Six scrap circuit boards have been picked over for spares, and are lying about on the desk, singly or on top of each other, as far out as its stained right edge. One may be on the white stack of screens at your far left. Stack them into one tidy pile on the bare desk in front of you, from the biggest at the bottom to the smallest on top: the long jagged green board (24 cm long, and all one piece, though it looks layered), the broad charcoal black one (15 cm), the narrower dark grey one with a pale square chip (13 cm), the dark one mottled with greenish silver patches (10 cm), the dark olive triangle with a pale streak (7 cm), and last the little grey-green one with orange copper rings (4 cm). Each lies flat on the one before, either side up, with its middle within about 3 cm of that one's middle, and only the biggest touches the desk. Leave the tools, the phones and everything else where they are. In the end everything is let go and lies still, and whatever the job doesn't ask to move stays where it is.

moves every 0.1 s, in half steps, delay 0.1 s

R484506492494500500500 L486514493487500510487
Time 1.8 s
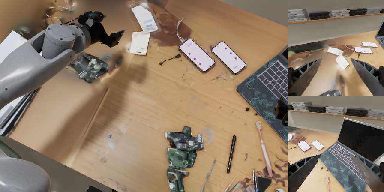C571 R613726327518557580598497480082e591677199 L474728394552557563576502435083e387682296

R464512482488500503500 L470528484476500521487
R433520469474498506500 L464528487467502529493
R414528456460496508500 L463530485456502536500
R404522456452496509500 L469522489457500537500
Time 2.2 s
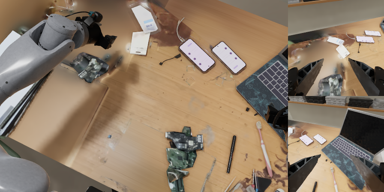C571 R601732320515573567598497481082e591677200 L465736389537582544575502434071e391678302

R403518460448496511500 L474520489457502537500e547368587
R399516466449494513500 L455524491453500543500e573326593
R399516471449494513500e522440588 L432528494448498552500e624308595
R407514463447494507500 L404540493447490555500e644326585
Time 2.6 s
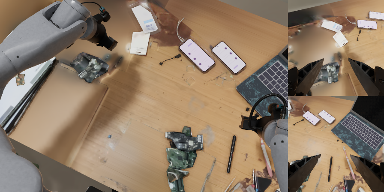C571 R580739309504595532599501483082e591676211 L468744383526594520572495431071e401665313

R410512460446496505500 L367546499451480559500e657356571
R399518460458494504500 L339552513469470550500e609398543
R390528459473492503500e493476561 L329558522488464540500e559442521
R387538452487492501500e496484536 L364550522502472525500e522474506
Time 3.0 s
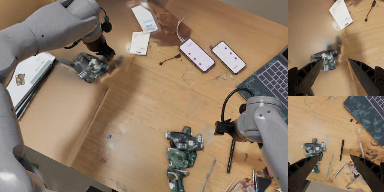C571 R560745299500600501599500484082e592670226 L452757378505600499581495442071e414653321

R393538451497490499500 L424544499503490512500
R391544448501490502500 L484522492
R389552442499492503500 L493510494
R394552443496494502500e482524536
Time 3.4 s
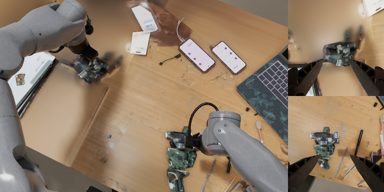C571 R540753289500600501599500488082e590672231 L442762378500600501584500445071e417651322

R400548448498492501500e479520543 Le519486505
R427534465500492500500 Le522484506
R444524474 L494498502
R470512484
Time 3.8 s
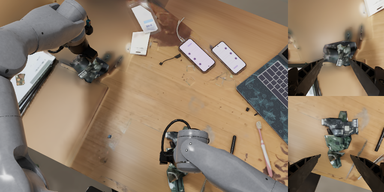C571 R525761282500600500600500490082e587676237 L442762378500600501584501445071e418650322

R488504492e498496510
Re500492506
hold
hold
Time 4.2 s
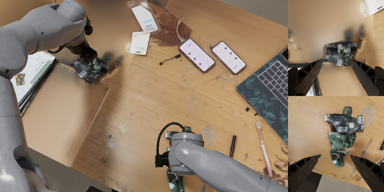C571 R523761281500600500600500491082e586676238 L442763378500600500584500445071e418650322

hold
hold
hold
R510510492501500497500
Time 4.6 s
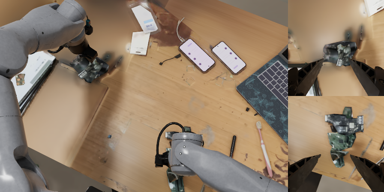C571 R523761281500600500600500491082e586677237 L442763378500600500584500445071e419649322

R518520482505500496500
R520538481504502494500
R515552483503502492500e496512500
R509548490e492508508
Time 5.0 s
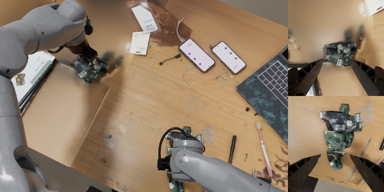C571 R527768279505600504599496490082e587678236 L442763378500600500584500445071e419649322

R502536495
R503522501
R501516497
R502510499
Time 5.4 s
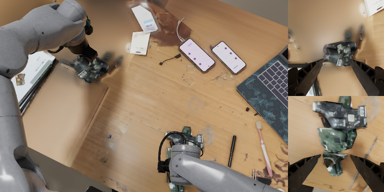C571 R527773278505600504599495491082e586679237 L442763378500600500584500445071e419649322

R502508499
R500504500
hold
hold
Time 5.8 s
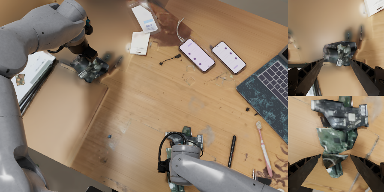C571 R527774278505600504599495491082e585680237 L442763378500600500584500445071e419649322

hold
R502502499500500500460
R500502500500500500460
R500502500500500500460
R502500499500500500460
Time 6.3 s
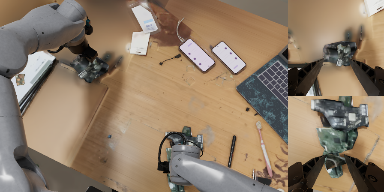C571 R527774278505600504599495491037e585680237 L442763378500600500584500445071e419649322

R502500499500500500463
R502500499500500500480
hold
hold
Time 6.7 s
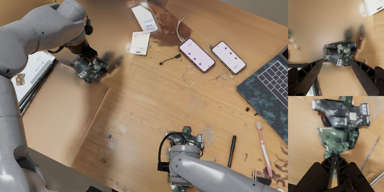C571 R527774278505600504599495491000e586679237 L442763378500600500584500445071e419649322

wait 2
R500490500
R500480500
R499466503499500503500
R499456503496500506500
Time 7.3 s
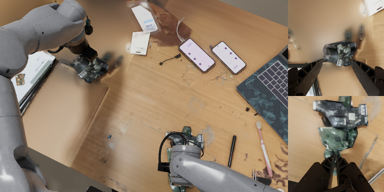C571 R527771277504600503600496491000e586678236 L442763378500600500584500445071e419649322

R502456506496500506500e513466501
R503460507496500506500e512466502
R502476506
R500490506
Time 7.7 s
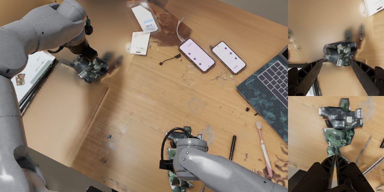C571 R527764278500600499600500491000e588673236 L442763378500600500584500445071e419649322

R499496503
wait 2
R500498496503478501540
R502498488503454501540
R504498483500446500540
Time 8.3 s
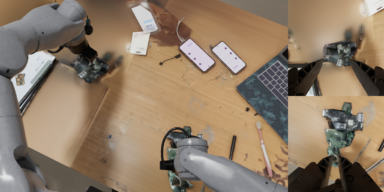C571 R527763277500600500600500508031e589672236 L442763378500600500584500445071e419649322

R505496485499446498523
R505496485499448498510
R503498486500448500500
R504500488500446500500
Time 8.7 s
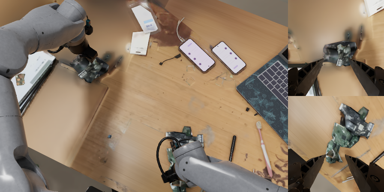C571 R527763274500600501588500547053e590668236 L442763378500600500584500445071e419649322

R503500486498446501500e500456522
R501498482498448501500e496428543
R511492491501444497500
R510494492501444497500
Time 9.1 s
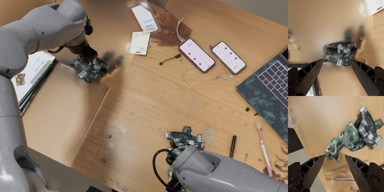C571 R528762271499600500562501578053e589660239 L442763378500600500584500445071e419649322

R507496486501446497500e482432544
R503496492501468497500e484448535
R507496501500490496500
hold
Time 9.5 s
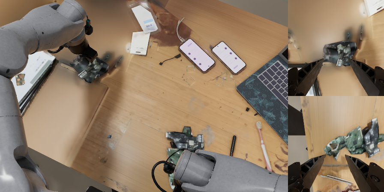C571 R528762269500600500542500591053e587652244 L442763378500600500584500445071e419649322

hold
hold
R504514500500500500491
R508526499500500500491
R510538494498502501494
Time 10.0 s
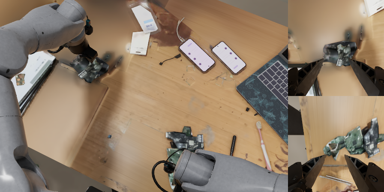C571 R529764270500600500542500591046e587652246 L442763378500600500584500445071e419649322

R508544492e483494531
R506538493e477488538
R507526501
R503518503
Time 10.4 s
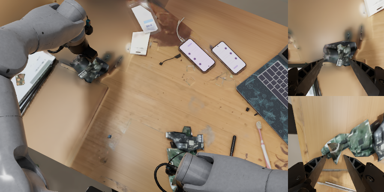C571 R530772269500600500543501590044e584653250 L442763378500600500584500445071e419649322

R500514500
R500508500e485486521
R500506500e482482525
R503502503
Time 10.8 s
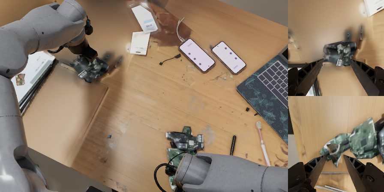C571 R530774268499600499543501590044e583653252 L442763378500600500584500445071e419649322

hold
hold
hold
R501500502500500500460
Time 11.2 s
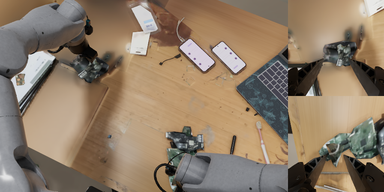C571 R530774269500600499543501590044e582652254 L442763378500600500584500445071e419649322

R501500502500500500460
R501500502500500500468
R500500500500500500468
R500500500500500500468
R500490500
R500480500
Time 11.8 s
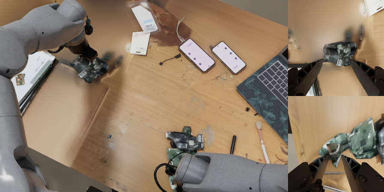C571 R530773269500600500543500590032e582650253 L442763378500600500584500445071e419649322

R500466500
R498456501e497454497
R499456503e494450500
R502460504
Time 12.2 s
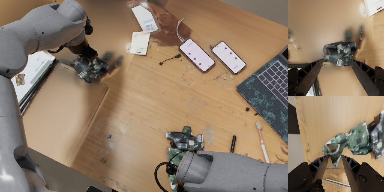C571 R530766269500600499543501590032e582645253 L442763378500600500584500445071e419649322

R500478500
R500492500
hold
hold
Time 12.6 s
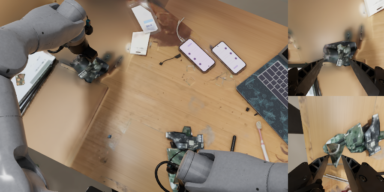C571 R531763269500600499543501590032e582641252 L442763378500600500584500445071e419649322

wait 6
R508496514502508499490
R516492528502516499490
R533492558502530499490
R542494576502542499490e497488499
R550498588502550499490e495494504
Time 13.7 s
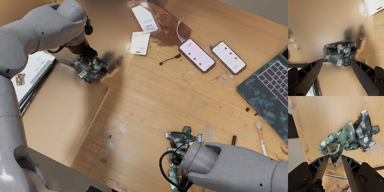C571 R535762277499600499561502580032e583641251 L442763378500600500584500445071e419649322

R553502591503552497490
R552506589503556497490
R549508581500556500490
R549510581500554500490
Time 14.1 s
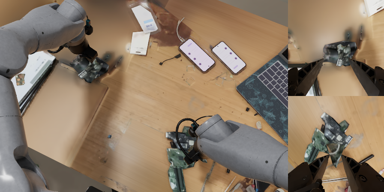C571 R545762295499600499587501549032e581643252 L442763378500600500584500445071e419649322

R549510581502554499490e481514527
R547512580502556499490e475514534
R551512585500554496490
R551516585501552497490
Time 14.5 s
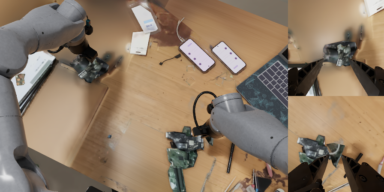C571 R555764311499600500600501510032e578647257 L442763378500600500584500445071e419649322

R550518588501552497490
R542526569499542498490
R530532557499530498490
R515536531500514500490
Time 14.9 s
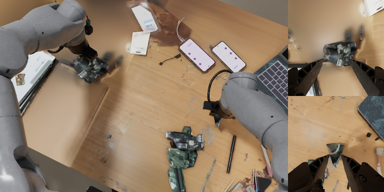C571 R564768326499600500598501479032e573654264 L442763378500600500584500445071e419649322

R506536515
R499530503
R500524500
R500518500
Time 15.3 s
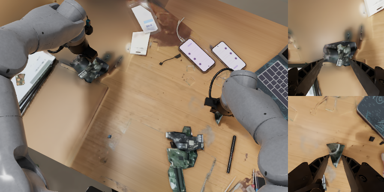C571 R565773328499600501597501478032e569659266 L442763378500600500584500445071e419649322

R499514498e487504510
R499510498e489498509
hold
R502498504
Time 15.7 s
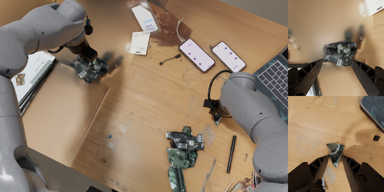C571 R565775327499600500597501478032e568660267 L442763378500600500584500445071e419649322

hold
hold
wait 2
R500500500499502498514
R500500500499502498513
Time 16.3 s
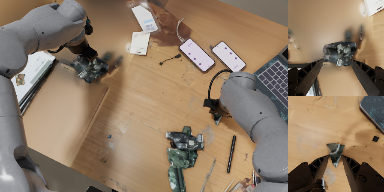C571 R565775328500600500597500477033e568660267 L442763378500600500584500445071e419649322

R501498502500500500510
hold
R502478499
R500460500
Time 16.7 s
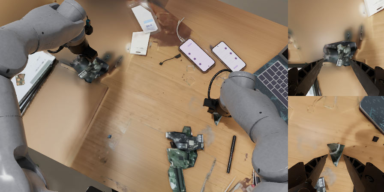C571 R565774328500600500597500477044e569658267 L442763378500600500584500445071e419649322

R486444488500524500525
R472438475500548500525e530442474
R462452462501556502514
R456470458501558502500
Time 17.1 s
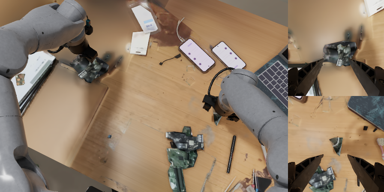C571 R560763324500600501586500450068e573652262 L442763378500600500584500445071e419649322

R453486450498556501500
R450492452499556503500
R445500447499560507500e546572440
R446504443499560507500
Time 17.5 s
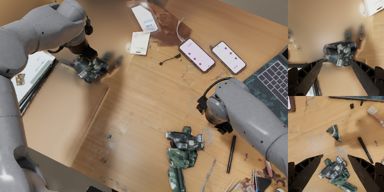C571 R552760315502600501557500418068e581657254 L442763378500600500584500445071e419649322

R445506441498558505500
R442506440497556503500
R448504448499546503500
R455504454497536503500
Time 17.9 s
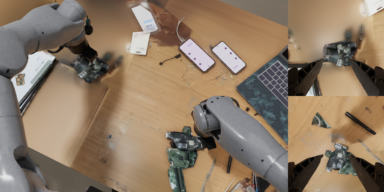C571 R542761305501600501520501402068e585666247 L442763378500600500584500445071e419649322

R473502472497518503500e503532481
R488502488e502520488
R496502495
R498502494
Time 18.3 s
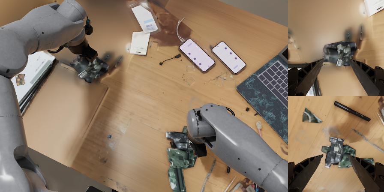C571 R539761302500600500512500401068e585671245 L442763378500600500584500445071e419649322

R498502496
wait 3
R500514500493500505500
R503528501484500509500
R505540502478500509500
R502546504476500510500e468554518
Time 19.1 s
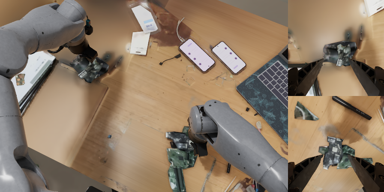C571 R539766302495599490513491401068e583674246 L442763378500600500584500445071e419649322

R498540501486502508500e476554504
R492534497
R493522494
R497514499
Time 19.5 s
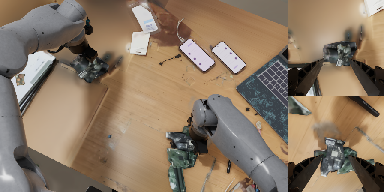C571 R539772301491598484513485402068e579681247 L442763378500600500584500445071e419649322

R498508501e492530486
R500506500e491534484
R491506495
R497504497
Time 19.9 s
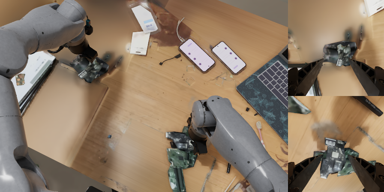C571 R539773301491598484513485402068e578685245 L442763378500600500584500445071e419649322

hold
hold
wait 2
R500500500502500499460
R500500500502500499460
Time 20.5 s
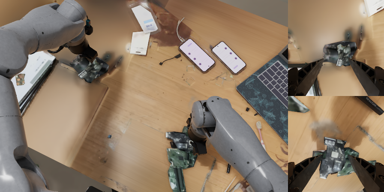C571 R539773301492598484513485402055e578685245 L442763378500600500584500445071e419649322

R500500500500500500460
R502502499500500500462
R503502501500500500471
R503502501501500497475
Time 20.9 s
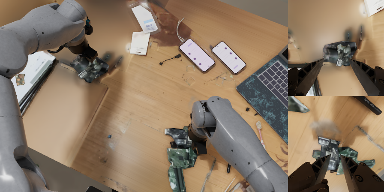C571 R539772301491598484513485402026e579685245 L442763378500600500584500445071e419649322

R503502501501500497475
R503502501502500499475
R503496501502500499476
R503488501502500499476
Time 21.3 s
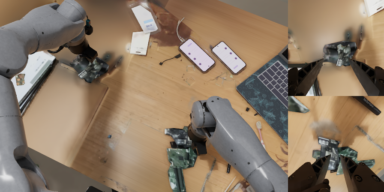C571 R539772301492598484513485402023e579684244 L442763378500600500584500445071e419649322

R502478504508500494478
R502472504518500490492
R501470502522498491500e521496467
R504474498521500489500e518496466
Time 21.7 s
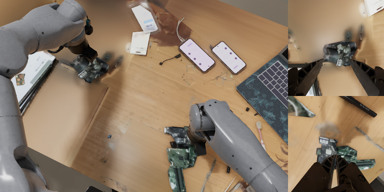C571 R539767302498600495513495401000e581683242 L442763378500600500584500445071e419649322

R500486496513500495500
R498496496
hold
hold
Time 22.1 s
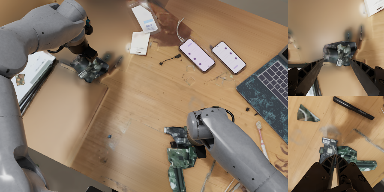C571 R539765302500600500512500401000e583683239 L442763378500600500584500445071e419649322

hold
R508498508500504500540
R514496518500508500540
R518492527500510500540
R517490530500510500540
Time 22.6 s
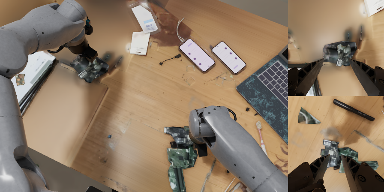C571 R541765304500600500508500400044e583683240 L442763378500600500584500445071e419649322

R510494520500506500528
R503496507500502500512
hold
hold
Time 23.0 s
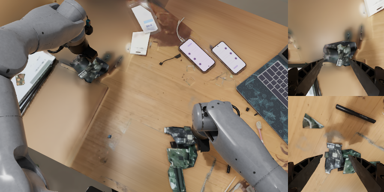C571 R543764306500600500506500400071e582683241 L442763378500600500584500445071e419649322

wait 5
R501512502494500500500
R502524504485500500500
R502534504482500499500
R499536503482500499500
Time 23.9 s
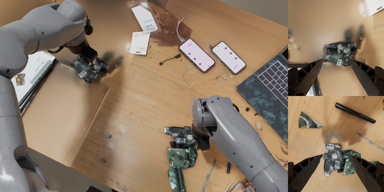C571 R543768307500600492506492401071e579684245 L442763378500600500584500445071e419649322

R497532499488500498500
R497526499
R498520496
R502516495
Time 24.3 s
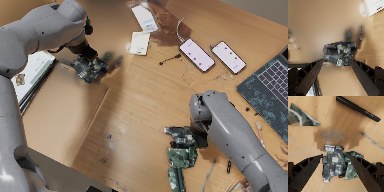C571 R543773307500599487505487401071e576685248 L442763378500600500584500445071e419649322

R501512497
R501508497
R501506497
R501504497
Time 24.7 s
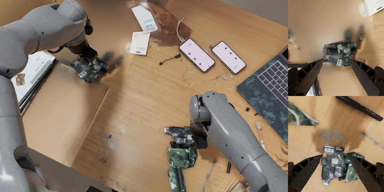C571 R543774307501599486505486401071e576686248 L442763378500600500584500445071e419649322

R501504497
hold
R501504497
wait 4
R500500500500500500460
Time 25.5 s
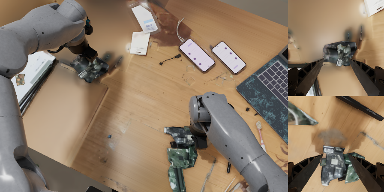C571 R543774306501599486506486401071e576686248 L442763378500600500584500445071e419649322

R500500500500500500460
R500500500500500500460
R500500500500500500460
R500500500500500500460
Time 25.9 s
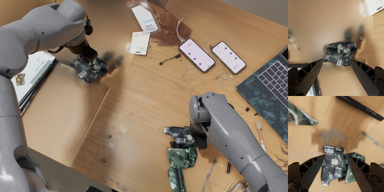C571 R543774306501599486506486401056e576686248 L442763378500600500584500445071e419649322

R500500500500500500460
R500490500
R500482500
R502466504509500501490
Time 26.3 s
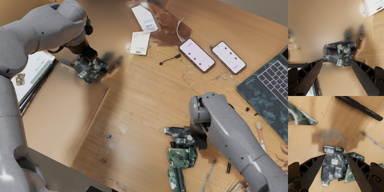C571 R543773306501599486506486401056e577685247 L442763378500600500584500445071e419649322

R500456506516500502490
R502458506520500500490
R503462503520502500490
R503476501512500502490
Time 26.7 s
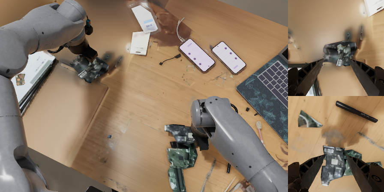C571 R543765307500600499505499400056e581683243 L442763378500600500584500445071e419649322

R504492500
R500498500
hold
hold
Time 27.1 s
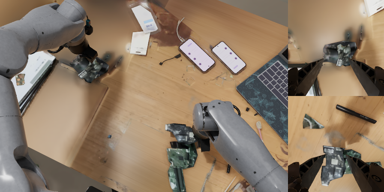C571 R543764307500600500506500400056e582682241 L442763378500600500584500445071e419649322

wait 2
L518506490
L534510484500498500500
L542530480
L534550484497498499500
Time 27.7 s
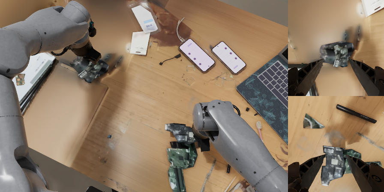C571 R543764307500600500506500400056e582682241 L447765376500600501584500446071e421651323

L516552487
L505542496e528522506
L500526500e523510503
L496516500
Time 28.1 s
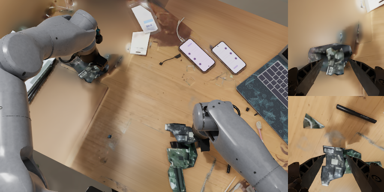C571 R543764307500600500506500400056e582682241 L449774375501600499585499447071e425655324

L496508502
L500506500
L500504500
hold
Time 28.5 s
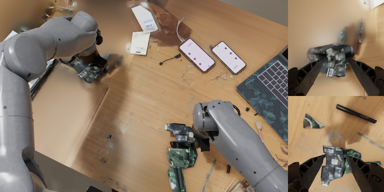C571 R543764307500600500506500400056e582682241 L449775375500600499585500447071e426656324

hold
hold
L498502501500500500460
L498502501500500500460
L501500497500500500460
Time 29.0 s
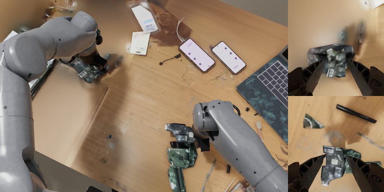C571 R543764307500600500506500400056e582682241 L449775375500600500585500447055e427656324

L501500497500500500460
L501500497500500500460
L499500498500500500460
L499488498
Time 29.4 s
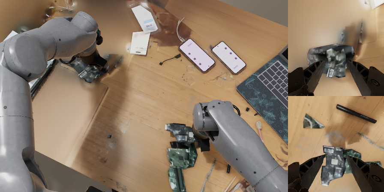C571 R543764307500600500506500400056e582682241 L449775375500600500585500447055e426655324

L499474498
L498460505
L499454507e496458500
L498470505e502470499
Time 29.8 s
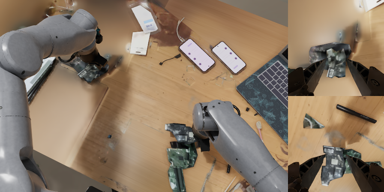C571 R543764307500600500506500400056e582682241 L449769374501600499585499447055e425652324

L496488506
hold
hold
L500498504
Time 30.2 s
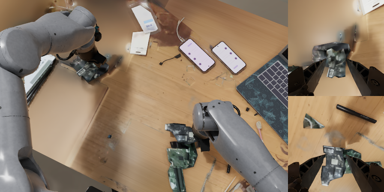C571 R543764307500600500506500400056e582682241 L449767375500600500585500447055e425649324

L500498504
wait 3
L515496489500508500490
L530494479500514500490
L559494460500526500490
L578494448500538500490
L598498433499548498490
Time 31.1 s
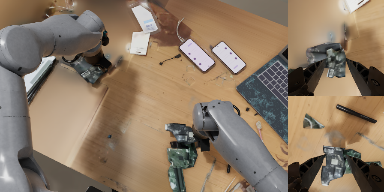C571 R543764307500600500506500400056e582682241 L458767368499600500574501433055e429646324

L607502429499554498490
L592510435497544499490
L576516449499532498490
L546524466500518500490
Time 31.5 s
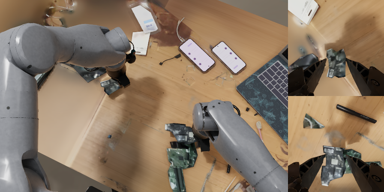C571 R543764307500600500506500400056e582682241 L477768356500600501550500413055e437645324

L530530474498508501490
L514528488
L507524495
L502516499
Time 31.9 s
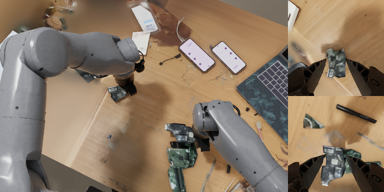C571 R543764307500600500506500400056e582682241 L480773353500600500547500412055e441648324

L502512499
L504506498
L503504497
L504502498
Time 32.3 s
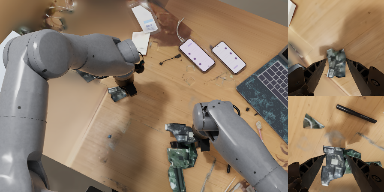C571 R543764307500600500506500400056e582682241 L480775353500600500547500412055e442649324

hold
hold
hold
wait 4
L500498500500500500515
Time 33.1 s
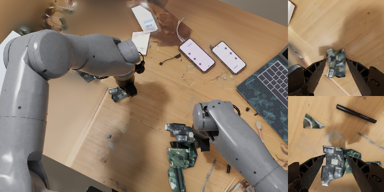C571 R543764307500600500506500400056e582682241 L480775353500600500547500412055e442649324

L500498500500500500515
L500498500500500500513
hold
L498478501
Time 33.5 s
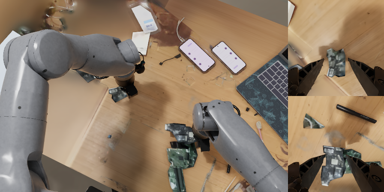C571 R543764307500600500506500400056e582682241 L481775353500600500547500412069e441648324

L498460501
L469450524502520499513
L437452541502538499513
L412468559500546500508
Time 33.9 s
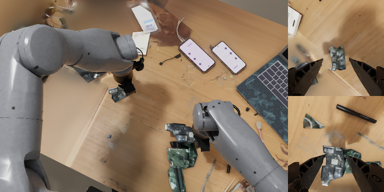C571 R543764307500600500506500400056e582682241 L475766356501600500532500405081e438643324

L409484562500552500500
L403496562502554504500
L405498559501554502500
L407500558501554502500e470518502
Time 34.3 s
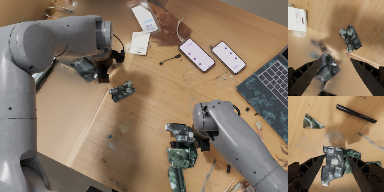C571 R543764307500600500506500400056e582682241 L459764368501600499490499401082e434641324

L405502559503554501500e468526502
L409504557502550499500
L407502556501546502500
L423502543501532502500
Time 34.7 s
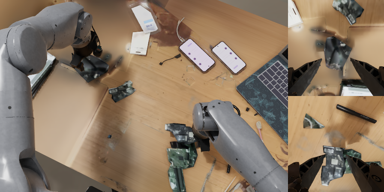C571 R543764307500600500506500400056e582682241 L441764380501600500452500413082e430646324

L442504533501520502500
L469504515499510503500
L486502504
L496502500
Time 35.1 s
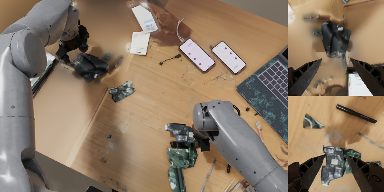C571 R543764307500600500506500400056e582682241 L434764384500600500444500417082e429650324

hold
hold
hold
hold
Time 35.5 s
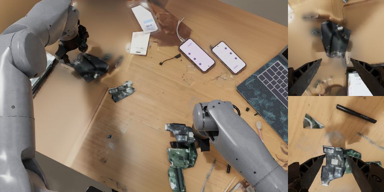C571 R543764307500600500506500400056e582682241 L434764384500600500444500417082e429651324

L499514498
L499526498
L502538499
L503542501
L502536499
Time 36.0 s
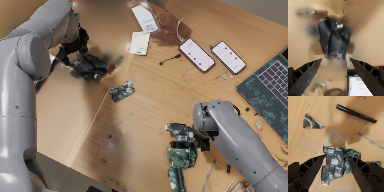C571 R543764307500600500506500400056e582682241 L433771384499600499444499417082e430656324

L502528499
L503518503
L503514501
L503508501
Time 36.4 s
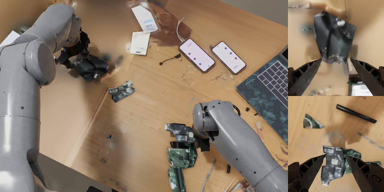C571 R543764307500600500506500400056e582682241 L433775384499600499444499417082e431661324

L504506500
L504502500
hold
L500502494502500499486
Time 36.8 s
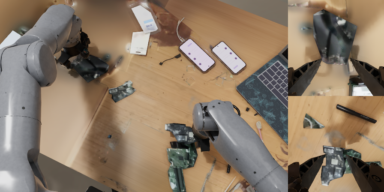C571 R543764307500600500506500400056e582682241 L433775384499600500444499417082e431661324

L495502487502500499486
L485500480498498501476
L483500481498498501483
L487500490500500500460
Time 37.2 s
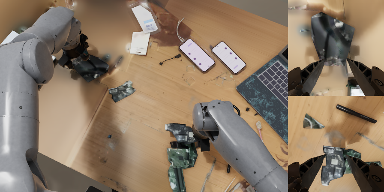C571 R543764307500600500506500400056e582682241 L433776382500600500444500417054e430659324

L491500495500500500460
L493500499500500500460
L496500500500500500460
L496500500498498501460
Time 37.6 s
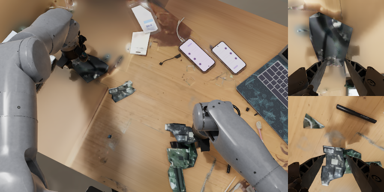C571 R543764307500600500506500400056e582682241 L432776381501600500444501417049e429657324

L496488500
L498476501
L499460503
L500454504
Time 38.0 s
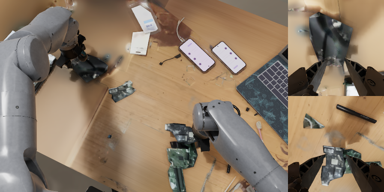C571 R543764307500600500506500400056e582682241 L432772381500600499444499417049e428655324

L500470504
L500488504
hold
hold
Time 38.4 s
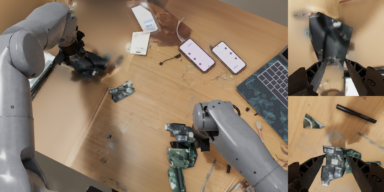C571 R543764307500600500506500400056e583682239 L432768381500600499444500417049e427649324

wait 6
R516498491 L511488489
R531496481 L521478478
R558490463 L544470460
R579486450 L559466445
R598484439 L579474424
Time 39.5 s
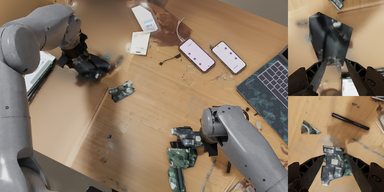C571 R553762300499600500507500400056e587679231 L438763373500600500445499416049e427641323

R607484434 L590484415
R610484430 L593494407
R609482429 L596498408e513478495
R600482434 L596500408e514488496
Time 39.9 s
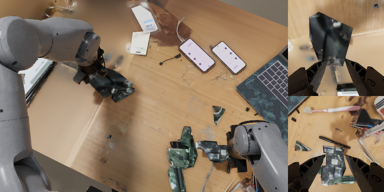C571 R573759287499600500507501400056e593672215 L455762356499600500446499416049e431633321

R594484439e504476427 L598502407
R570488455e501486445 L595502406
R552496463 L593502407
R526500478 L593504405
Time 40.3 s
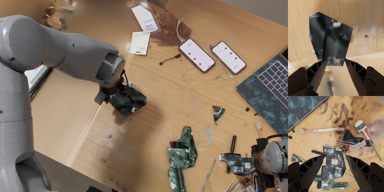C571 R587756278499600500507500400056e594668204 L473762339500600500446500416049e436632321

R510500494 L593506405
L594506402e544530506
L592506403e544536506
L593504401
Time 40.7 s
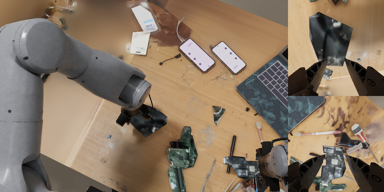C571 R589756277500600500506500400056e594667202 L491763321500600500446500416049e446636322

L593504401
L592506403
L589508407
L574512423
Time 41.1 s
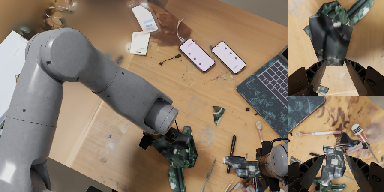C571 R589756277500600500506500400056e594667202 L509764303500600500446500416049e458643320

L560516436
L539522458e555514477
L526526470e549506477
L510524492
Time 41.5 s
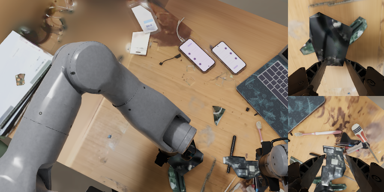C571 R589756277500600500506500400056e594667202 L518768294500600499445500417049e467648317

L503522497
L501518497
L503512497e520496490
Re497510497 L503506497e518492490
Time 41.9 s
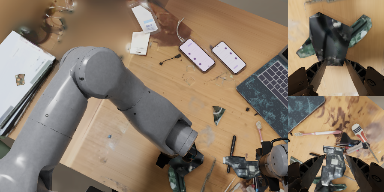C571 R589756277500600500506500400056e594667202 L518772293500600499445499416049e471649316

Re497510497
R498502496
hold
hold
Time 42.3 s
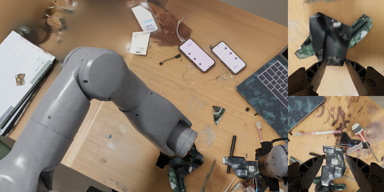C571 R588756277499600500506500400056e594668202 L518772293500600499445499417049e472648315

hold
hold
hold
L500500500502502499535
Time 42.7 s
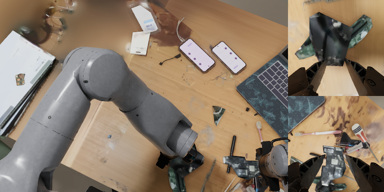C571 R589756277500600500506500400056e594668202 L518772293500600499445500417049e472648315

L500498500502502499535
L497498499501500502529
L497498499501500502510
R481498501 L499480498e506474493
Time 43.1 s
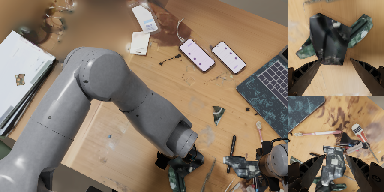C571 R589756277500600500506500400056e594669202 L518771293500600500444500417082e472646315

R461496505 L500462500e501458493
R426498514 L486448528500488500488
R404502519 L469442550500474500488
R379510522 L450458582502460499493
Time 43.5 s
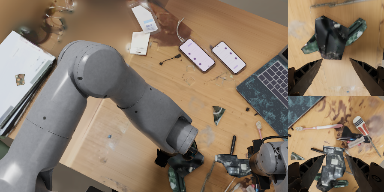C571 R577755280500600500504500400056e593671206 L515762298499600500452499412071e467640316

R369514524 L440478595502452499500
R363518525 L428492604500446500500
R363522525 L428496604500446500500e425490518
R387534521 L430500607502444499500e432494513
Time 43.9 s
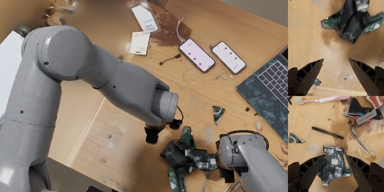C571 R552759284501600500504500400056e590679216 L502760317500600499486499401071e452637321

R411542515 L430500607503444501500
R449544508 L429504605501446502500
R473542503e491510525 L429508605501448502500
R493534499e496498517 L433516593500454500500
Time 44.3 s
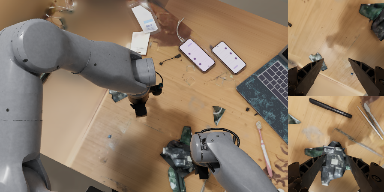C571 R540767286499600500506500400056e586686225 L489760338500600500525500403071e440637323

R503524501 L439520582500460500500
R502516504 L454520560500470500500
R498514501 L466518542501480502500
R497508499 L482512518499490503500
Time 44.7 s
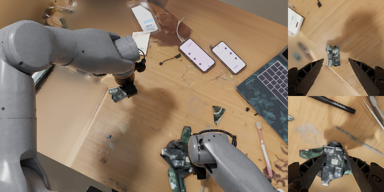C571 R540771287500600500506500400056e586686226 L480763352500600501545500411071e435641324

L491504504
L497502497
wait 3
L497514499
L497528499
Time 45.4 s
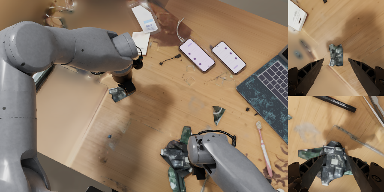C571 R540771286500600500506500400056e586686226 L479765352500600500547500412071e435643324

L499538498
L499542498
L499536498
L500530500
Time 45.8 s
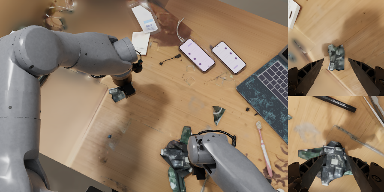C571 R540771286500600500506500400056e586686226 L478772352499600500547500412071e437648324

L503520501
L502514499
L502508499
L503504501
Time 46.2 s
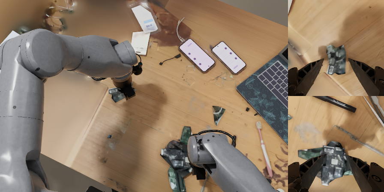C571 R540771286500600500506500400056e586686226 L478775352499600500547500412071e438650325

L503504501
hold
L501504497
L501504497
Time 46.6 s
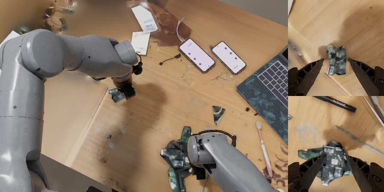C571 R540771286500600500506500400056e586686226 L478775352499600500547500412070e438650325

L501504497501502497460
L501504497501502497460
L500502494498500501460
L500502494498500501460
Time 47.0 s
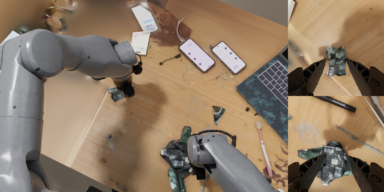C571 R540771286500600500506500400056e586686226 L478775353500600501546501411056e438650325

L500502494498500501460
L500502496500500500460
L500490496
L500476496
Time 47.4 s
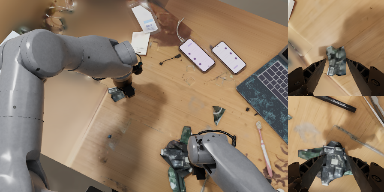C571 R540771286500600500506500400056e586686226 L478775352500600500546500411056e438649324

L500460504
L501452513
L500468511
L500486511
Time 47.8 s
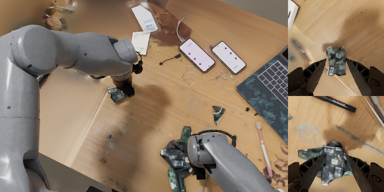C571 R540771286500600500506500400056e586686226 L479769351500600500546500411056e436646324

L499494507
L499496507
L499496509
L499496509
L499496507
L500498504
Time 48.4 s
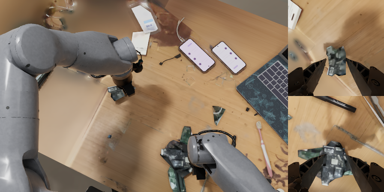C571 R540771286500600500506500400056e586686226 L479768352500600500546500411056e436645324

hold
hold
R500500500500500500516
R500498500500500500516
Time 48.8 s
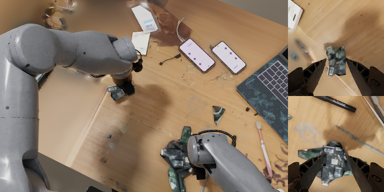C571 R540771286500600500506500400057e586686226 L479768352500600500546500411056e436645324

R500498500500500500514
hold
R501480502
R501462502
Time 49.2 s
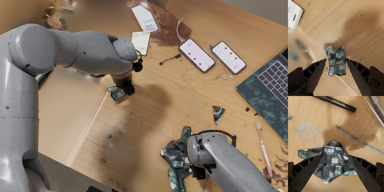C571 R540770286500600500506500400071e586685227 L479768352500600500546501411056e436645324

R514448524500480500483 Le511492500
R527444545500460500483 Le513490499
R541458567504452498490e507458538
R544476575504448498500e501464543
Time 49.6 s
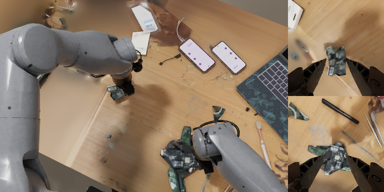C571 R543761293499600499531500405055e587681230 L478768352499600501546501411056e437644324

R546488574501448497500
R543492571502448499500
R539498568502446499500
R539500568501448497500
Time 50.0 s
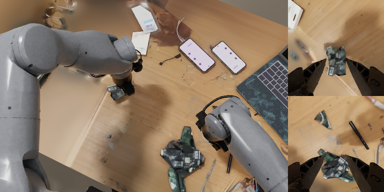C571 R552760307499600500566500425054e586676239 L478768352500600501546501411056e437644324

R537502569499448498500
R537502569500446500500
R540508570502448499500e472484553
R540514570502450499500e466488558 Le510492498
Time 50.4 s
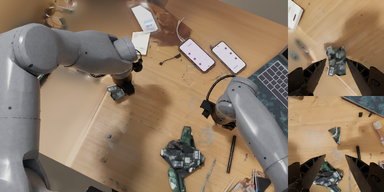C571 R560762321499600500590501457054e581674248 L478768352500600501546501411056e438644324

R535514557499462498500 Le510492498
R524514542499474498500
R507510523500488500500
R502502506
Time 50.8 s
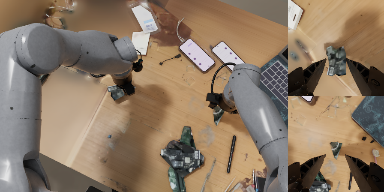C571 R565764329500600500597500477054e577674255 L479768352500600501546501411056e439643324

hold
hold
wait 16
L508488488
L517478478
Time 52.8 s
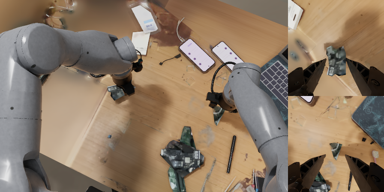C571 R565764329500600500597500477054e576673256 L479768351500600501547501412056e439642324

Re500476511 L536470457
Re499470513 L553466439
R506496504 L569476417
R497498503 L576486407
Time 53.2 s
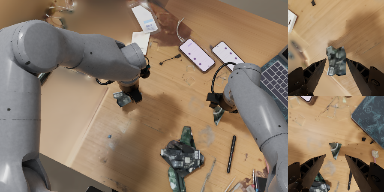C571 R565764330500600500597500477054e576670257 L488762340499600501548501412056e443638323

L580496401
Re498474512 L581500403
Re497470514 L579502400e552520494
R508496503 L579504398e553526491
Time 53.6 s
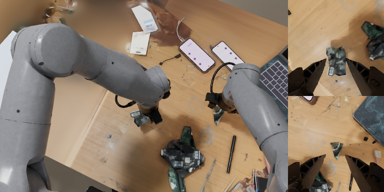C571 R565764329500600500597500477054e576669258 L504762321499600502547502412056e453638321

L580506395
L579506398
Re496476510 L578506400
Re495474513 L577506405
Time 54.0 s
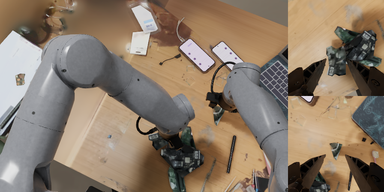C571 R564765329499600500597501476054e576667259 L520763301499600501547501412056e466643317

R505496502 L563512422e546546481
L550516438e530552488
L532524456
L522526469
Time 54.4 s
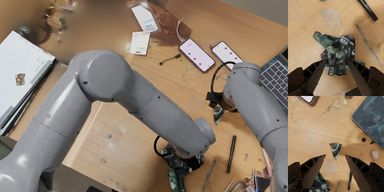C571 R565764330500600500597500477054e575664260 L530766289500600501546501411056e474650313

Re494476511 L508524488
Re492474512 L501520497
R507496501 L500516500e492526506
L500514500e490526506
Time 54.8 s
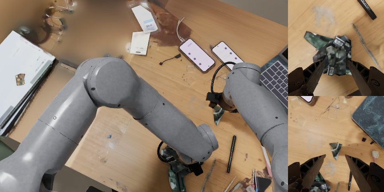C571 R565764330500600500597500477054e574662261 L531770287500600501546501411056e476655312

L500508496
hold
hold
hold
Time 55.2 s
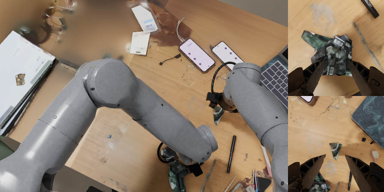C571 R565764329500600500597500477054e574661261 L531771287500600500546501411056e476657313

hold
hold
hold
R500514500
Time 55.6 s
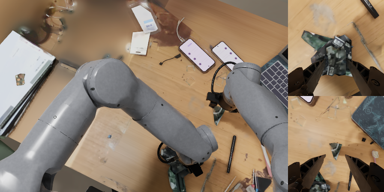C571 R565764330500600500597500477054e574662262 L531771287500600500546501411056e476657313

R500528500
R498542496
R498546496
R498540496e482514514
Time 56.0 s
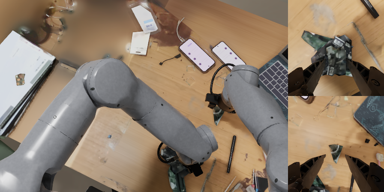C571 R565770330500600501597501477054e572664263 L531771287500600501546501411056e476657313

R500532496e484506513
R501518497
R502512499
R501510497
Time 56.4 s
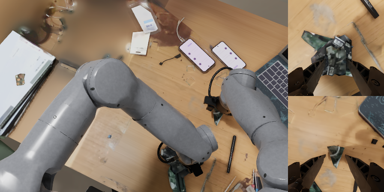C571 R565775330500600500597501477054e570666264 L531771287500600501546501411056e476657313

R501510497
R500506500
R501504497e494494507
Re496492506
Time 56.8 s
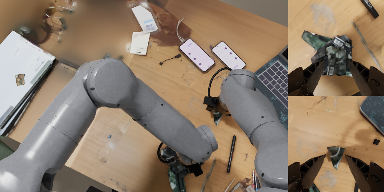C571 R565776330499600500597501476054e569667265 L531771287500600501546501411056e476657313

hold
R500500500500500500460
R499502498500500500460
R501502497500500500460
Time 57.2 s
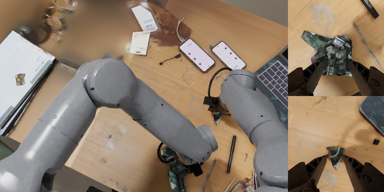C571 R565776330500600500597500477038e569666265 L531771287500600501546501411056e476657313

R501500497500500500463
R502500499500500500463
R502500499500500500463
R500488500
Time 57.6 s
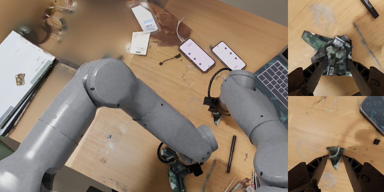C571 R565776330500600500597501477038e569665265 L531771287500600501546501411056e476657313

R500474500
R502460504
R502454506
R500468506
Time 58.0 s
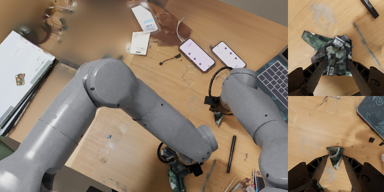C571 R565770329500600500597500477038e571662264 L531771287500600501546501411056e476657313

R500486504
hold
hold
R501496502
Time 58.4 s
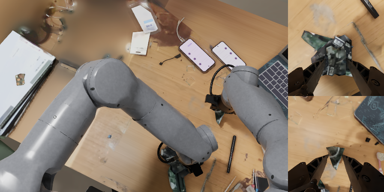C571 R565769329500600500597500477038e572660264 L531771287500600501546501411056e476657313

R501496502
R499498503e494494507
Re494494507
hold
hold
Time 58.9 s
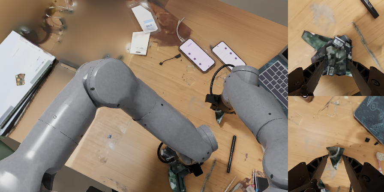C571 R565768329500600500597500477038e571659264 L531771287500600501546501411056e475657313

hold
L500498500499500498515
L500498500499500498515
L500498500498500501513
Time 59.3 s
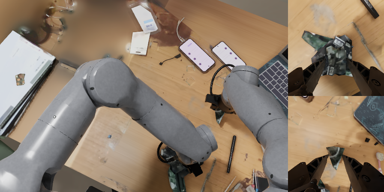C571 R565768329500600500597500477038e571659264 L531771287500600500546500411068e475657313

hold
Re490490508 L502476499500500500476
Re489488511 L501456497500500500476
R505498502 L489428509499492498486e459470526
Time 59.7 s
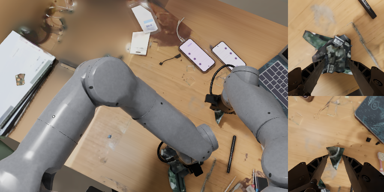C571 R565768329500600500597500477038e571658265 L531766286500600500546500411048e472654314

L473408518500486500500e437464535
R491492489 L437424535499480498500
R481486475 L408448549501480497500
R466478456 L382476560501478502500
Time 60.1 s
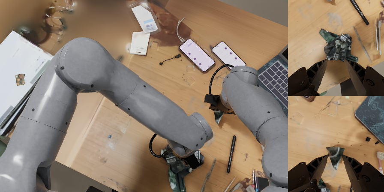C571 R563767328500600501597500477038e572655264 L519752293501600500557500418047e457648320

R458474442e523448477 L380492561498476501500e359504526
R442478423e525452472 L378500560498474501500e353516516
R437484411 L377502553498472501500
R427492403 L378502555498472501500
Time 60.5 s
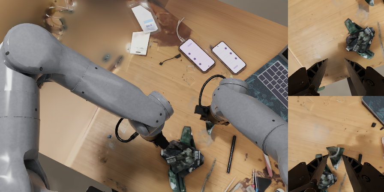C571 R551763314500600501597500477038e576648259 L495751305500600500570500429047e430646323

R426498401 L379500559498472501500
R432504405 L379500557500472500500
R436506410e518516482 L381500556500470500500e367516445
R449512426e514526486 L380502555498470501500e375524433
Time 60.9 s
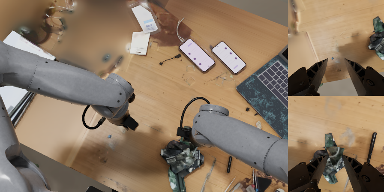C571 R538762297501600502597499477038e580646256 L471751317500600501583500444047e405646316

R455520439 L381502556498470501500
R474526459 L381502556498470501500
R484528472 L381500558500468500500
R495526483 L379500557500468500500
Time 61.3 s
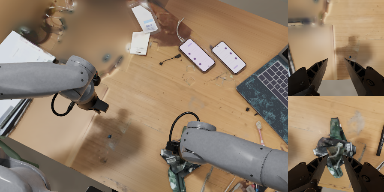C571 R531766289500600502597501477038e581650255 L448751329500600500592500461047e385650302

R499524487 L381502556499470498500
R501520493 L381502556500472500500
R501516493 L379502557500472500500
R502510495 L381504558500472500500
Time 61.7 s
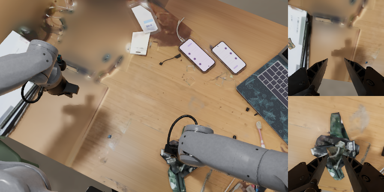C571 R530769288500600501597501477038e580652255 L424751340500600500598500479047e375654290

R504508494 L379504559500472500500
R502506495 L379506559500474500500
R501506493 L379508559500474500500
R501504493 L385510552501476502500
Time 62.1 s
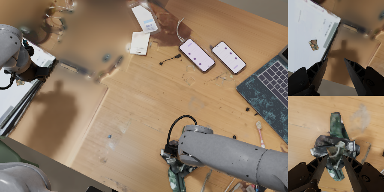C571 R530769288500600501597501477038e580652256 L400752353501600500600499498047e374655288

R504504494 L391514545499480503500
R503502497 L418512532498486501500
L438508522497490503500
L470502510
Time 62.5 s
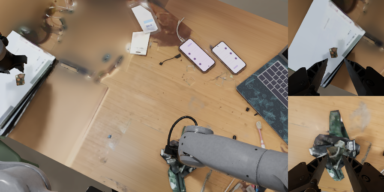C571 R531770288500600500597500477038e580652256 L383754360501600500600499509047e376653291

L486498504
hold
hold
hold
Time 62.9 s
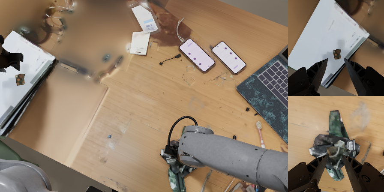C571 R531770288500600500597500477038e580652256 L382754361500600500600500510047e377652293

hold
hold
hold
hold
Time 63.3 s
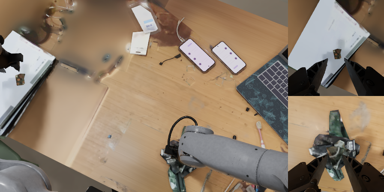C571 R531770288500600500597500477038e580652256 L382754361500600500600500510047e377652294

hold
L504516498
L506532498500498500500
L504548494498496501500
L501554493498496501500
L499546492
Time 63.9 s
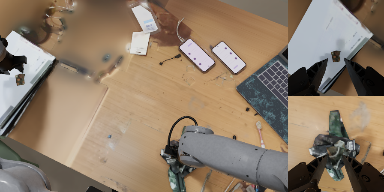C571 R531770288500600500597500477038e580652256 L383762361501600501599499512047e380652297

L497538493
L498524496
L498516496
L499510498
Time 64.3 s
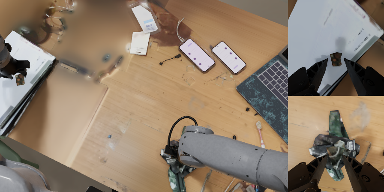C571 R531770288500600500597500477038e580652256 L383767360500600500599500512047e383653301

L499508498
L499504498
hold
hold
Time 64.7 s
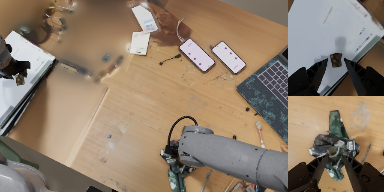C571 R531770288500600500597500477038e580652256 L383768360500600500599500512047e383653301

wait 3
L499502498500498500460
L500502500500498500460
L500500500500500500468e504494505
L500500500500500500473
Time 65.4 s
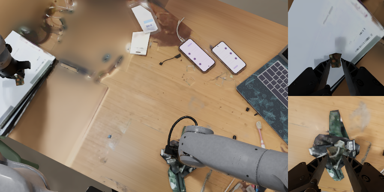C571 R531770288500600500597500477038e580652256 L383768360500600500599500513028e383653301

L498500501501500502473
L500500500500500500473
L500488500
L500474500
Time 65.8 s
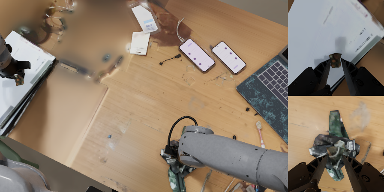C571 R531770288500600500597500477037e580652256 L383768360500600499599500512028e383652301

L501460502
L502456504
L505470507
L505488507
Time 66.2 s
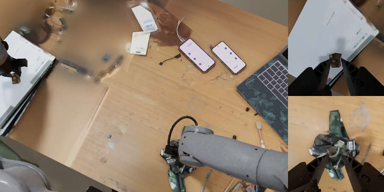C571 R531770288500600500597500477037e580652256 L383761360500600499599500512028e380652297

L503498503
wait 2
R500500500500500500517 L517496493500502500490
R500500500500500500517 L533494486500504500490
R500498500500500500514 L564494471501508497490
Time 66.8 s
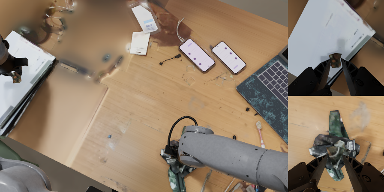C571 R531770288500600500597500477051e580652256 L386760358499600499599501511028e378652295

L584494463501512497490
R500482500 L606496453501514497490
R499464498 L613498449501516497490
R508438499 L619498444500520496490
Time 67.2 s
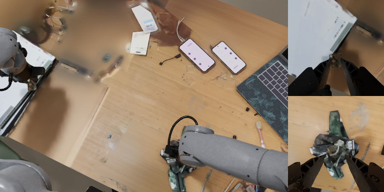C571 R531767287500600500597500477053e581649254 L404760349499600500600501502028e376653292

R517418499 L617500443499520498490
R554424495 L615500443500520500490
R588440487e552474400 L613502440498522501490
R610466478e553494389 L610504437498524501490
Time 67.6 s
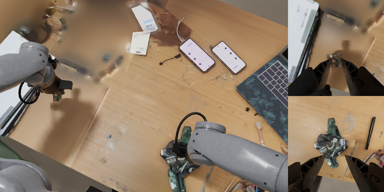C571 R540753285500600500598500479053e587642243 L428760339500600501599500489028e380651296

R614484476 L611504439498524501490e547492554
R615496474 L611504439498524501490e556498557
R617498475 L613504438497524499490
R617498473 L612504436498524501490
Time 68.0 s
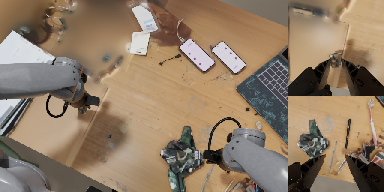C571 R563751280500600500598500479053e594642223 L451760327501600500596500474028e391649308

R617498473 L612502440500524500490
R607500475 L613502440498526501490
R597500477 L612504440498524501490
R571500483 L612504442500524500490e603528539
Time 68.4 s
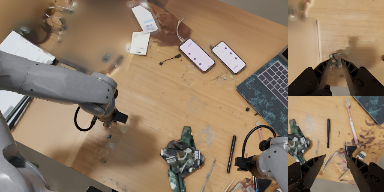C571 R584751275500600500598501478053e595644210 L474760315501600500591499459028e410650319

R552500489 L612504440501522502490e604536530
R526500494 L615504437500520500490
R510498498 L615502439499522498490
Re498484512 L612502442500522500490
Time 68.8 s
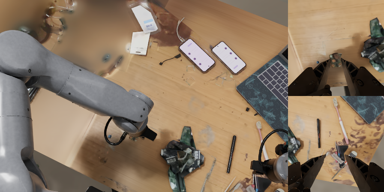C571 R591751273500600500597500477053e595645206 L496761304500600500584500446028e432656324

Re497480514 L612502442500520500490e607548492
R503496501 L614504441500518500490e599556483
L613508438497516499490
L593512448497514499490
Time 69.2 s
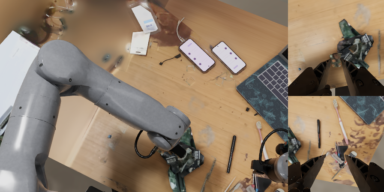C571 R591751274500600501597500477053e595643208 L519762293500600500577500436028e452663322

Re497478519 L573514461500510500490
Re496474521 L546520476e538542476
R503496503 L529524481e520546481
L510526487
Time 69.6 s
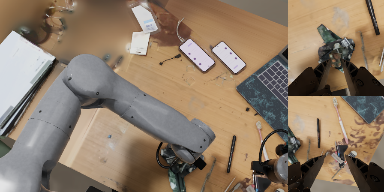C571 R591751273500600501597500477053e595640209 L530765287500600500574500433028e463669317

L504522494
Re496476521 L500518500
Re495472524 L497514499
R504496500 L499508498
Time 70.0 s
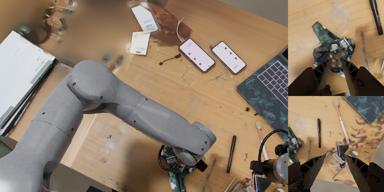C571 R591751273500600500597500477053e594639210 L531769287500600500574500433028e464673316

hold
hold
hold
hold
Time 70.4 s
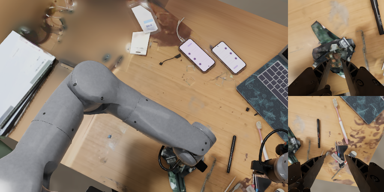C571 R591751273500600500597500477053e594637211 L531769287500600500574500433028e464673316

hold
hold
hold
hold
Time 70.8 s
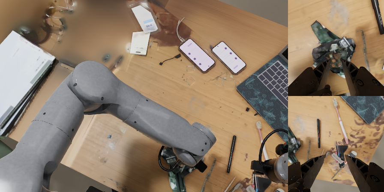C571 R591751273500600500597500477053e594637212 L531769286500600500574500432028e465673316

L501498502500502500519
L501498502500502500519
L501498502500500500516
hold
L500478500
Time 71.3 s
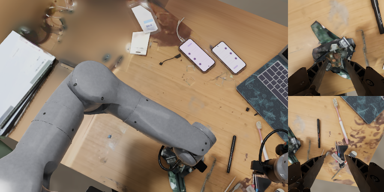C571 R591751273500600500597500477053e594637212 L531769287500600500573500432046e464672316

L500458500
L495424504e476476516
L488402507e468464522
L463410515
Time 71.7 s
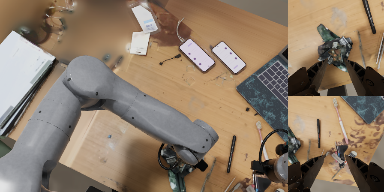C571 R591751273500600500597500477053e594637212 L529756286499600500573500432046e460668319

L436428529
L434460530
L448478522
L472492510
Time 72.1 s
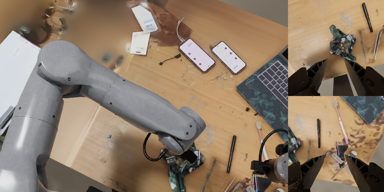C571 R591751273500600500597500477053e594637212 L517746291500600500573500432046e450662323

L490498506
hold
hold
hold
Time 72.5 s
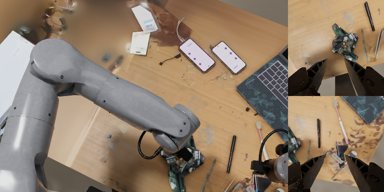C571 R591751273500600500597500477053e594637212 L516746292500600500573500432046e447661323

hold
hold
hold
hold
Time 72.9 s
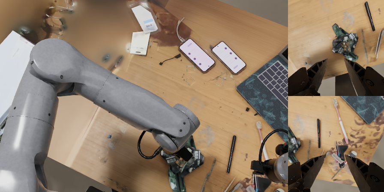C571 R591751273500600500597500477053e594637212 L516746292500600500573500432046e447661323

hold
hold
hold
hold
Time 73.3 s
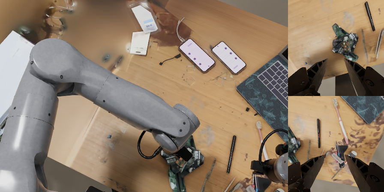C571 R591751273500600500597500477053e594637212 L516746292500600500573500432046e447661323

hold
hold
hold
hold
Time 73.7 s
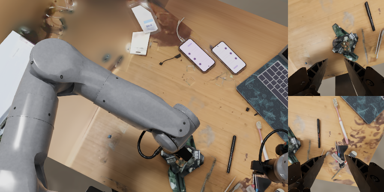C571 R591751273500600500597500477053e594637212 L516746292500600500573500432046e447661323

done
